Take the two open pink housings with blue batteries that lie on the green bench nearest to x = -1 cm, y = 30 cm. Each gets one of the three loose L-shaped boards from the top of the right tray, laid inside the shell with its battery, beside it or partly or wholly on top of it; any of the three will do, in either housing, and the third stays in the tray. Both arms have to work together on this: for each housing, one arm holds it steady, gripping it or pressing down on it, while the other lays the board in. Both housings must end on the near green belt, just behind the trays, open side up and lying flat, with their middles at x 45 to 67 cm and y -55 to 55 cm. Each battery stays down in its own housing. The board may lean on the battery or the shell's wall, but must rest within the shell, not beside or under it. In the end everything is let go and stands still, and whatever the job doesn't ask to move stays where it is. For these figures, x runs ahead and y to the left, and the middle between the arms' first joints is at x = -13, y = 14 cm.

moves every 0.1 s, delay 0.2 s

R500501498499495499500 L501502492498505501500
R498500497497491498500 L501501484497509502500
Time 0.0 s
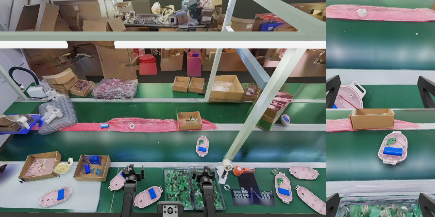C545 R564778379503536593600500497099e573776258 L447776381502535594600498498099e433776261

R504501494495485494487 L498502470494516506492
R504500493494479494487 L499503459491521507492
R508500492493477491483 L497501455491524510489
R507501492493475491491 L499500455492525509494
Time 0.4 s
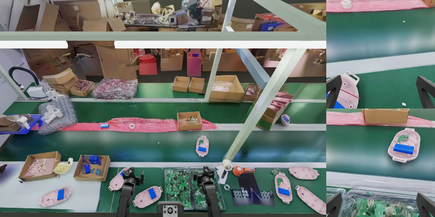C545 R562779377487541590599499515089e581773258 L450780373518543588598499480093e424773256

R504502494493474492485 L497500455492525509490
R506505495492475491490 L499503454490526509493
R506506495491475491485 L499503454490526510489
R506506495491474491491 L501503455490527509493
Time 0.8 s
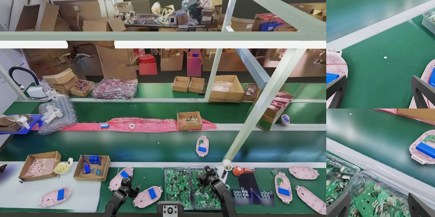C545 R562778373459551575586494551069e602763262 L450782354543558569584504445080e402761249

R507506495491475491485 L504505455490526507491
R509507495491476491490 L502506458491523508494
R507507495492478493486 L503504467493517505494
R508507496492480493492 L504501476496512503500
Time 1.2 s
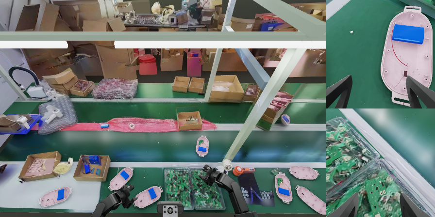C545 R561779369440564549559494580049e617751274 L450785337556572542558502419067e386747250

R507507497493485494492 L503499488498506501500
R507505500495491496500 L503498494
R506504499498496498500 L502498497
R505503500 L502497498
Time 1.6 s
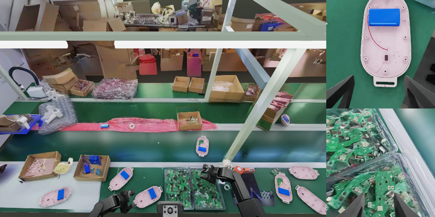C545 R561781367435572526535499594035e622743286 L450786329557576530547500412063e381741251

R505502500 L502497498
R505501500 L502497498
R505502500 L501498498
R505502500 L501499499
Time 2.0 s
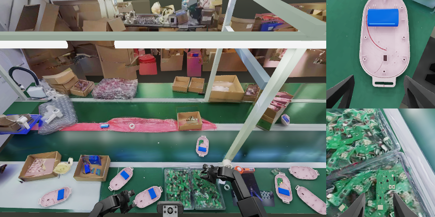C545 R562781366435572523533499594034e622742287 L450786329558576530546500411063e381741251

R504501500
hold
hold
hold
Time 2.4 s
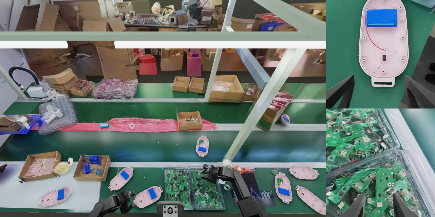C545 R563782366436573523534499594034e622742287 L451786329558576530546500411063e381741251

hold
R499507500498500496500 L501505499
R499513500497500492500 L501511497
R495518501497499491500 L501518496
R493519501497499492500 L502522496
R490518501498499498500 L502523499
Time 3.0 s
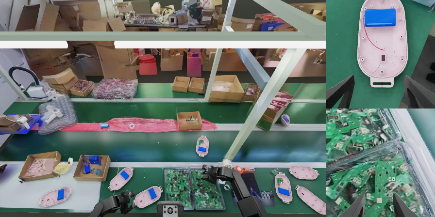C545 R564785366442579521534499594034e622742288 L451787328558576530544501410063e381741251

R487517501 L501521499
R489515501 L500519501
R490513500 L500517501
R490507500 L501513501
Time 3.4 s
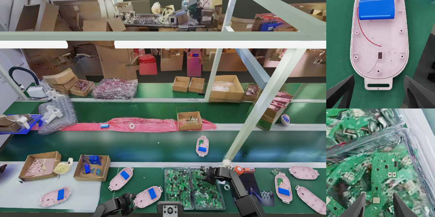C545 R565792367448583520533498594034e621743290 L451793327558576529544501410063e383743250

R490504499 L500508502
R490504499 L500506502499499500495
R490504499 L500505502499499500495
R490505499499500502492 L500505503499499500492
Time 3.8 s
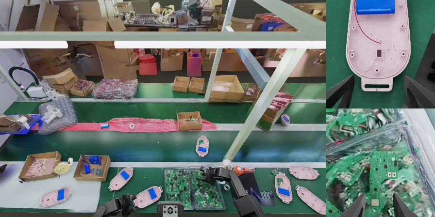C545 R565793367448583520533498594034e620743290 L452795327558576529544501410062e384744250

R490505499499500502492 L500505503500498500494
R492504499499500501469 L501505501500499499463
R491503498500499502474 L501502501500499499466
R492503498500499502488 L498501502500499500480
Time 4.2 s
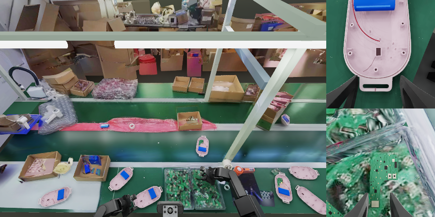C545 R564793367447582520533498594019e620744290 L452797327558577529545500411046e384745250

R493504498499500501493 L499501501500500500482
R493494498499500501493 L499492501500500500482
R492483498499500501493 L498484500500500500482
R488467498 L498474500
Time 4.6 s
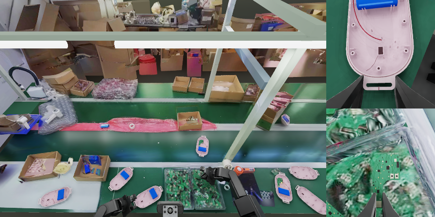C545 R564793367447582520534499594007e620743290 L452797327558576528545499411037e384745250

R484454499502497501493 L498464503
R467458504504497500493 L497467519504504501490
R449470505504497499493 L498475532504507501490
R428482499503494503493 L497484548504507501490
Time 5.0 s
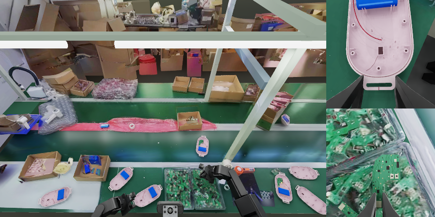C545 R561784367447583519536502593007e620743292 L451790327558577526546496411037e382743252

R417486499503493507493 L492495549502507502490
R421488499503494506493 L492501549500507502490
R426488500503494506493 L493500550500506501490
R425488499503493507493 L494499551500505500490
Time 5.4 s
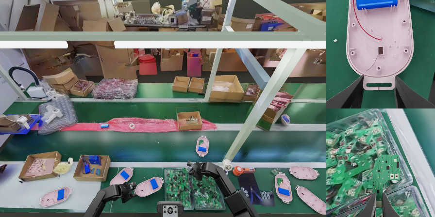C545 R538779369446582519534501594007e611748299 L452785343561576522535499406037e381743269

R426489499503494507493 L497500550500505499490
R428491499503494506493 L498500548500505500490
R430492499502494506493e457509523 L497499545500504500490
R435495503501496505493e458505523 L497500534500503500490
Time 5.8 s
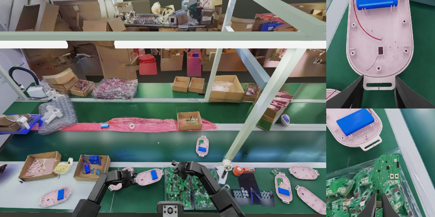C545 R512777370440578518529500596007e595756308 L450785361562577516526500403037e384743289

R441498504501497504493 L497500526499502500490
R445498505500497503493 L498501512
R449499506 L500499506
R460498508 L501498501
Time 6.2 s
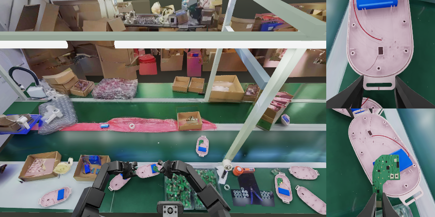C545 R489776371435574517525499597007e579758315 L449785373563577512521499402037e389742301

R469498505 L501498500
R484500502 L501498501
R492498500 L501498501
R495496500 L501498501
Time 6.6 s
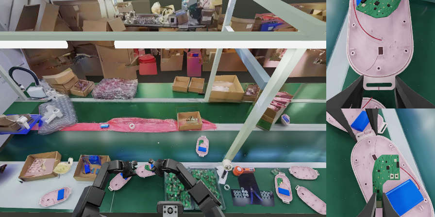C545 R476777374435574516524500597007e569758320 L449785374562577512521499402037e389741302

R495496500 L500498501
R495495500 L500498501
R495495500
R495496499
R496497498
R498498499
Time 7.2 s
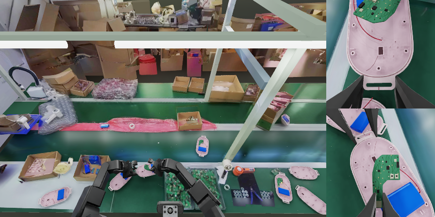C545 R475777374435574516524500597007e568758321 L449785374563577512521499402037e389741302

R499498499
R499499499
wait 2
R496502500500496499493
R493504501500493498493
R490508504499488497493
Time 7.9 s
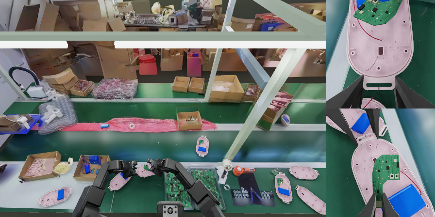C545 R474777374434574515522499598007e567757322 L449785374563577513521499402037e389741302

R489513505498485496493
R492517507498487494493
R493516506498490495493
R496516503498495497493
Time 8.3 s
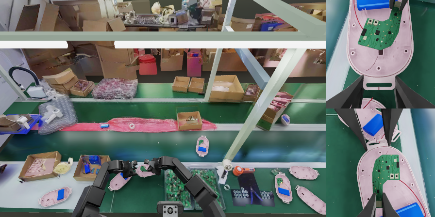C545 R469778374435576503503498600007e564751329 L449785374563577513521499402037e389741302

R498515503498499498493
R502512501
R502507501
R502503501500500499517
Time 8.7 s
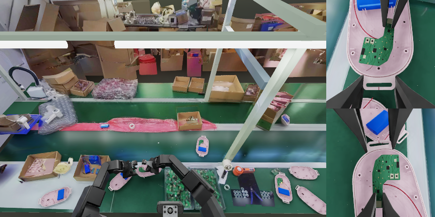C545 R466782375436577497495500600007e560747333 L449785374563577513521499402037e389741302

R502503501500500499517 Le497495501
R509494501500500499514 Le496495501
R516486502e516494503 L497501499
R536481505e534494500 L496499500
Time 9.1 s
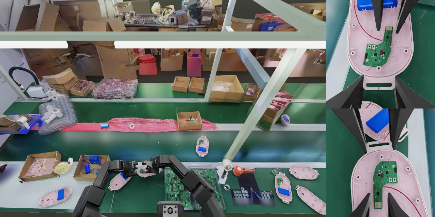C545 R467783374437578497495500600021e561747334 L451785374564576512520499402037e389741303

R559483509503501499500
R574493502502501499500 L497499506500496499490
R574495492501500501500 L495499513500493499490
R569500477501499502505 L491500521500489500490
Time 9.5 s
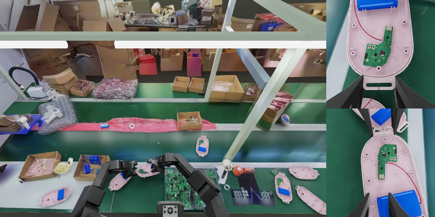C545 R479777374437578495493501600022e571745332 L449785374562577513522499402037e388740303

R567503471501498501505 L488499530500484499490
R566500468500497502505 L485499539500479499490
R566498470501498502500 L486501542500477499490
R567499470501498501500 L490502543500478498490
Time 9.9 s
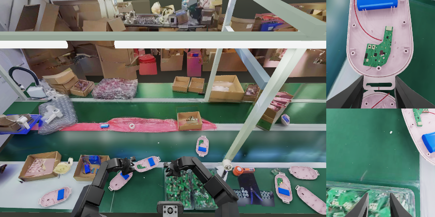C545 R504777365436576492489501599026e593745322 L444785383558578524539500408037e389740303

R567500468500497501500 L489502543500478497490
R566500469501498501505 L488510541500482497490
R567501470501499501505 L489518538500487498490
R567506469501499499500 L492527529498493498490
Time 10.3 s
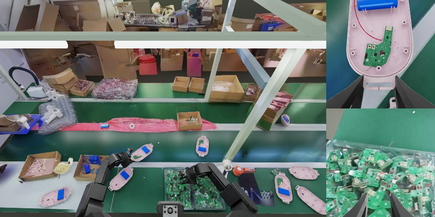C545 R528777352433574488483500599029e611742308 L437786400547577542565501424037e393742307

R566508470500500499500 L495531521497497498490
R560510473 L498529511496499499490
R556513477500503498500e517495457 L502525503497499499490
R542510484500503499500e517487470 L505515500
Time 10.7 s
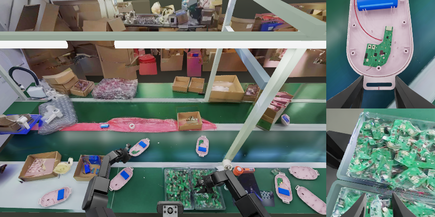C545 R551780339433573485478499598032e623738291 L432793411544576547572501430037e398741315

R535505488500502498500 L507508499
R521500495 L508507499498500499526
R509496497 L508507499498500499526
R505496497e511482500 L503496494499501499521
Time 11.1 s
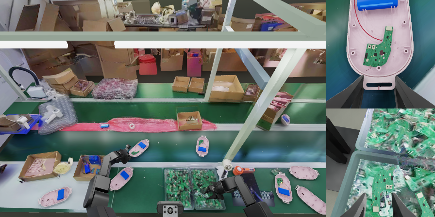C545 R564785334433573487481500598032e628736280 L432796412544577547572500431039e399740317

R505497498e513477502 L494482490
R510499494500498496500 L483467478
R507497499 L472459466
R503497500 L466468450503498503500
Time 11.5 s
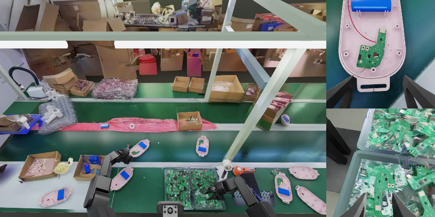C545 R565785333432572487481500598032e630732280 L434793410546577544572497430061e398741314

R502498501e511477506 L471474442503498502500
R503499500e512473508 L477484433
R508502494499498496500 L476489433502500502500
R499502499 L475492434502499502500
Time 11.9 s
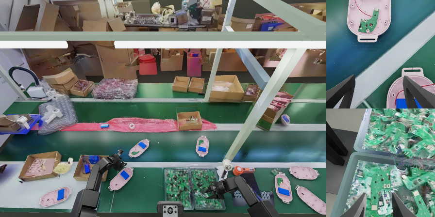C545 R565783334432572488482499598032e632729281 L422784390545577546574497433061e385741294

R495501500 L475496434502500502500
R495500500e506482509 L478502439501500502500
R498501499e507480510 L479507444
R508500497500499497500 L485506460501500502500
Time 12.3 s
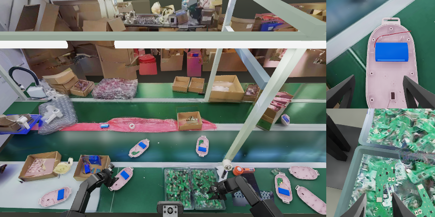C545 R566783333432573488482499598032e634725282 L412785365543576548576498435061e376735269

R505500502 L489504472e499492473
R499500502 L495498488
R499499502e503491505 L499494498
Re503491505 L502495500
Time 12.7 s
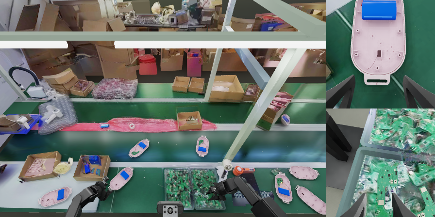C545 R566784332433573487481500598032e635721284 L406789349542577548577498436061e373730255

R502500498 L502495501
L502495501
L502495500
L501496500
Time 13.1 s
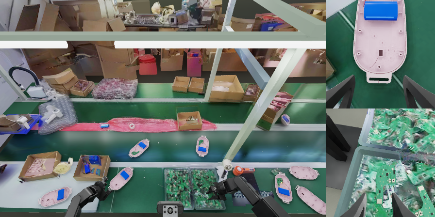C545 R566784333433574488481499598032e636720284 L406789349541577548577499436061e373730254

hold
hold
hold
hold
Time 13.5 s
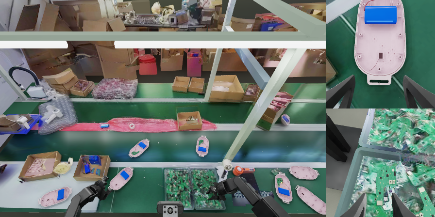C545 R566784333433573488481499598032e636720285 L406787350542576549577500436061e373730254

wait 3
R498509500 L501507502
R495518499 L502514503
R494522497 L502519504
R491524495497500502500 L502523502
R493523497497501502500e495509506 L499521502
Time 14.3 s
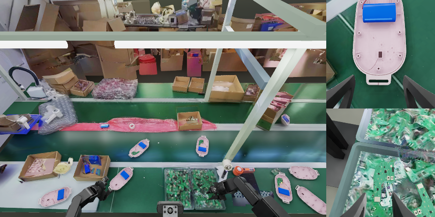C545 R567786333434575489481497598032e635720285 L407789350541577549576501435061e374731254

R496520499e496506507 L499518502
R499514498 L499513502
R499506504 L500508501
R497504503 L499505501
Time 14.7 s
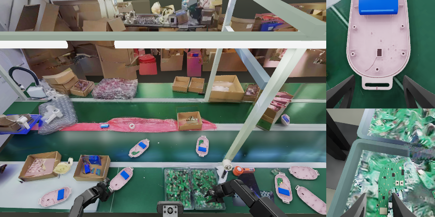C545 R565793331433573487480499598032e634722286 L407795350542577549576501435061e375734255

R497505502 L500505501
R497505502499501500494 L500505501499500499491
R497505502499501500494 L500506501499500499491
R496504501500501501470 L499504501499499500461
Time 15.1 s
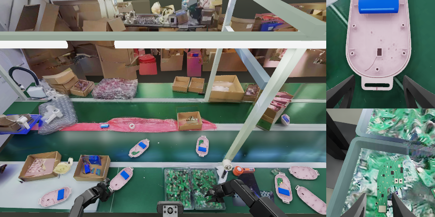C545 R566793332434574488481499598031e634722286 L407796350542577549576500435059e375734255

R496504500500501501474e499499504 L500503500500499500467
R497503500499500500488e500498505 L501502500500500499480
R500504496498499499493 L501502500500500500482
R501491498499500500493 L500493500500500500482
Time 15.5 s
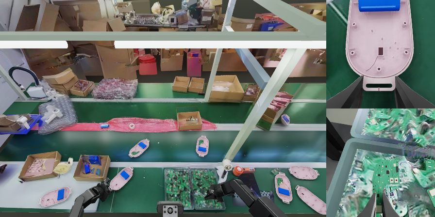C545 R565793333433573489481498598007e634722287 L407797350542577549576500435037e376735256

R501479498499500500493 L501484500500500500482
R494462504 L503474502500502500490
R489450510503500499493 L507464506502505500490
R468458522505499500493 L517470515504511502490
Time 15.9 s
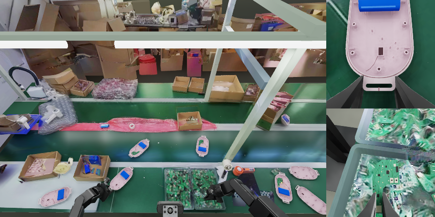C545 R563791331433572485482503598007e634722288 L408796350543577547577497436037e375735257

R450475525504499500493 L530479522504516502490
R434488525502501502493 L540485529503518501490
R427489525501502503493 L538490527502517500490
R433489526501506502493 L539495525501517499490
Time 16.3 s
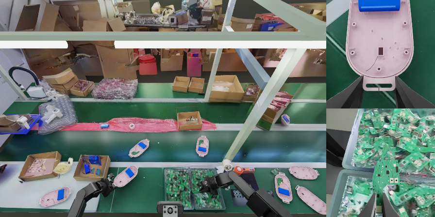C545 R551779341434575490487501599007e631720296 L416788355549577541566498425037e375734264

R434490529502509502493 L538497524500517500490
R434491526501510502493 L537495526501516500490
R433490526501510502493 L537495527501515499490
R433489528501510502493 L533497524500514500490
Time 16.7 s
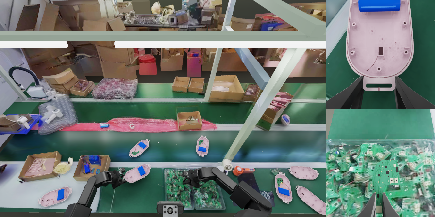C545 R526778354434575500501501600007e618731310 L433786364558577527544499410037e379738282

R434490529501511502493 L530498522500513500490
R439494528501510501493e448522523 L521498516501509500490
R443496524501508501493e448518521 L514498513500505500490
R447496522501506502493 L505499505
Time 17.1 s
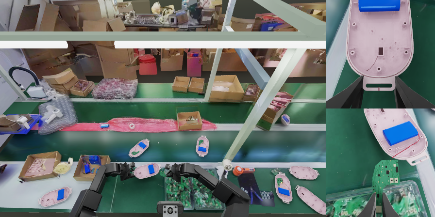C545 R500776365434574511517500599007e600741321 L447785372562577515524499403037e386741298

R452497518 L500498504
R465497516 L499498501
R473499512 L499498501
R488499508 L499497501
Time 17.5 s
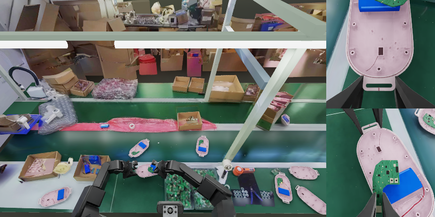C545 R479776371433573515523500597007e582746328 L450785374562577512521499402037e389741302

R497498506 L499497501
R501496504 L499497501
R502496504 L499498501
R501496504 L499498501
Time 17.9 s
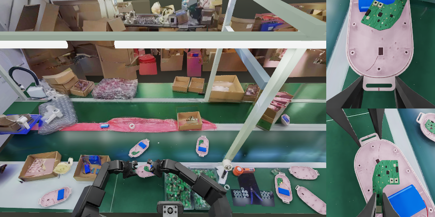C545 R474777373434573515523501597007e576746331 L450785374562577512521499402037e389741303

R501497503
R502498501
R502500500
hold
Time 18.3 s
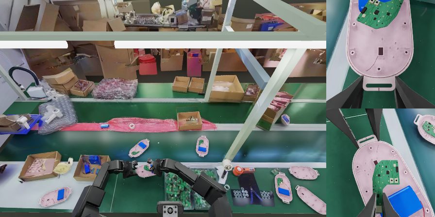C545 R474776374434573516523500597007e575745332 L450785374563577512521499402037e389741303

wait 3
R495505501499500498493
R488510500499499496493
R481513500499499495493
R474514497498498496493
R480512497498498498493
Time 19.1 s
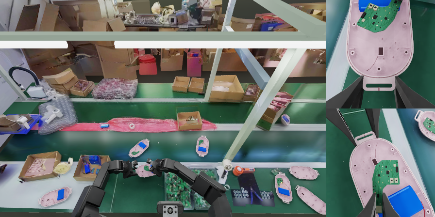C545 R473778374437576516523499597007e574745332 L450785374563577512521499402037e389741303

R489512500
R496508501
R495504499
R493500497500499500517
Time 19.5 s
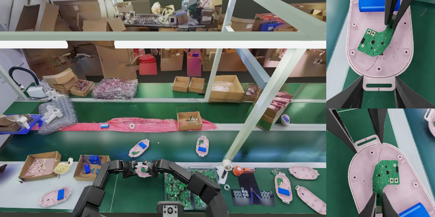C545 R468783374439578514522500598007e568745334 L450785374563577512521499402037e389741303

R493500497500499500517
R499494497500499501514
R504487496
R520479494
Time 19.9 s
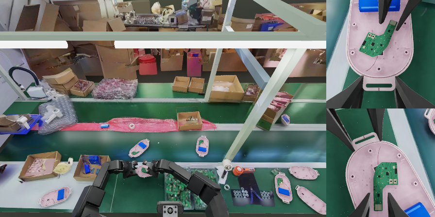C545 R468783374439578514522500598021e569745334 L450785374563577512521499402037e389741303

R533473493
R551479496 L505500505500497500490e500498503
R556484492 L510500511500494500490e504501505
R550489488 L518500516500492500490
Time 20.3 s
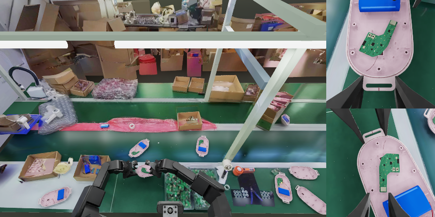C545 R475777372439579512520500598022e576744332 L450785375563577513522499403037e389741303

R544491489e538502477 L526498522501488499490
R530491492e526502482 L540496528501486498490
R522492494 L543495531501484498490
R513495496 L543494535502482498490
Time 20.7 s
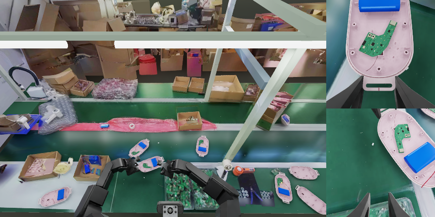C545 R494774369439579513521500598022e591743326 L454786383558578523540498408037e393744305

R507497498 L543492537503481498490
R503499498 L543495535502483498490
R503499498 L541499533501486498490
R503499498 L533509529501491498490
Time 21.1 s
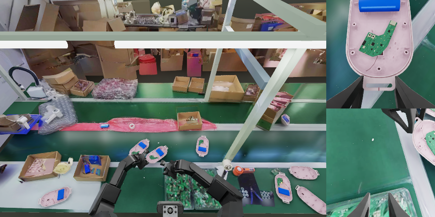C545 R497772368439578513521499598022e595742324 L469787397548578540564500423037e407752311

R503499498 L526521524499495499490
R503499499 L516530516497497501490
R503499500 L515530512497499500490
L510524506
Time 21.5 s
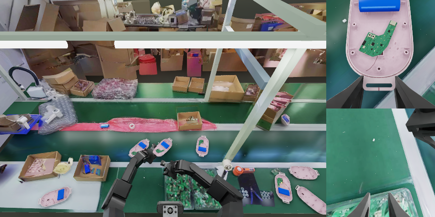C545 R497772367439578513521500598022e595743324 L480789409545576548573500432037e420754318

L505519503
L503512500
L503506499
L504504499499501501526
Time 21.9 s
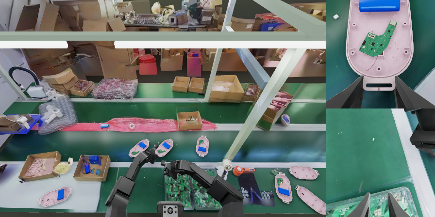C545 R498772367439578513521500598022e596743323 L483796412545576547574499433037e424754321

L504504498499501501526
L500495494499500501521
L496486488
L489468482
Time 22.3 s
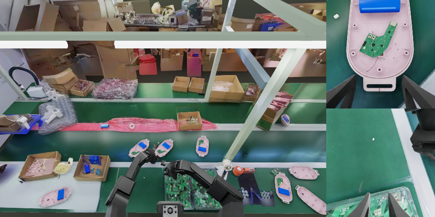C545 R498772367439578513521500598022e596743323 L482797412544577546574499432060e423754321

L478460477
L473468481
L482473487503500500500
L494485491
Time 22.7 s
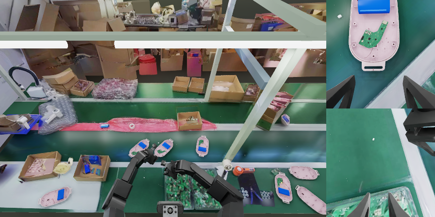C545 R498772367439578513521500598022e596743323 L479786406544578545573498432061e419755317

L495495495
L494502497
L493503497
L493503497
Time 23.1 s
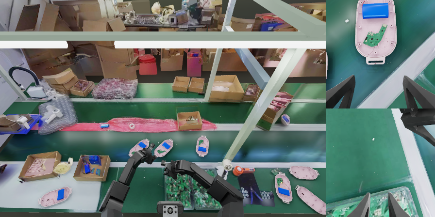C545 R498772367439578513521500598022e596743323 L478780404545576547573499431061e416755315

L493503497
L495501498
L498499499
hold
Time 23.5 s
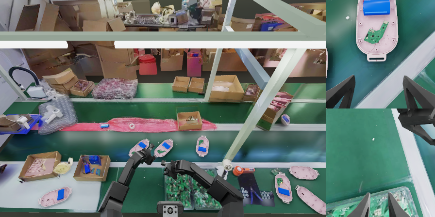C545 R498772367439578513521500598022e596743323 L476781403544577546573499432061e415755314

hold
hold
hold
hold
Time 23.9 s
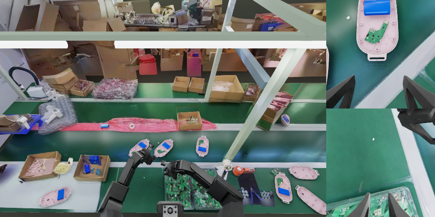C545 R498772367439578513521500598022e596743323 L476780403544577547573500432061e415755314

hold
hold
hold
hold
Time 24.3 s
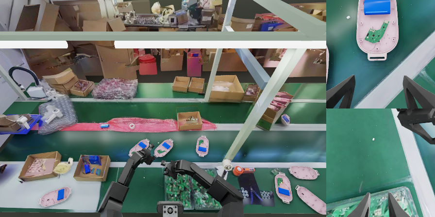C545 R498772367439578513521500598022e596743323 L476781403544577547573499432061e415755314

hold
hold
hold
hold
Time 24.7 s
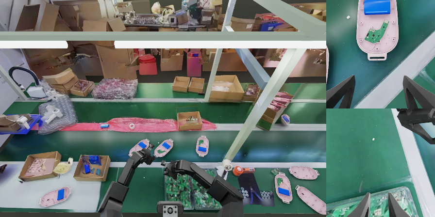C545 R498772367439578513521500598022e596743323 L476781403544577547573499432061e415755314

hold
hold
hold
hold
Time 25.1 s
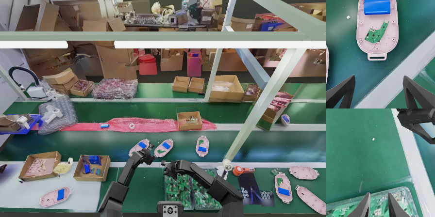C545 R498772367439578513521500598022e596743323 L476781403544577547573499432061e415755314

done
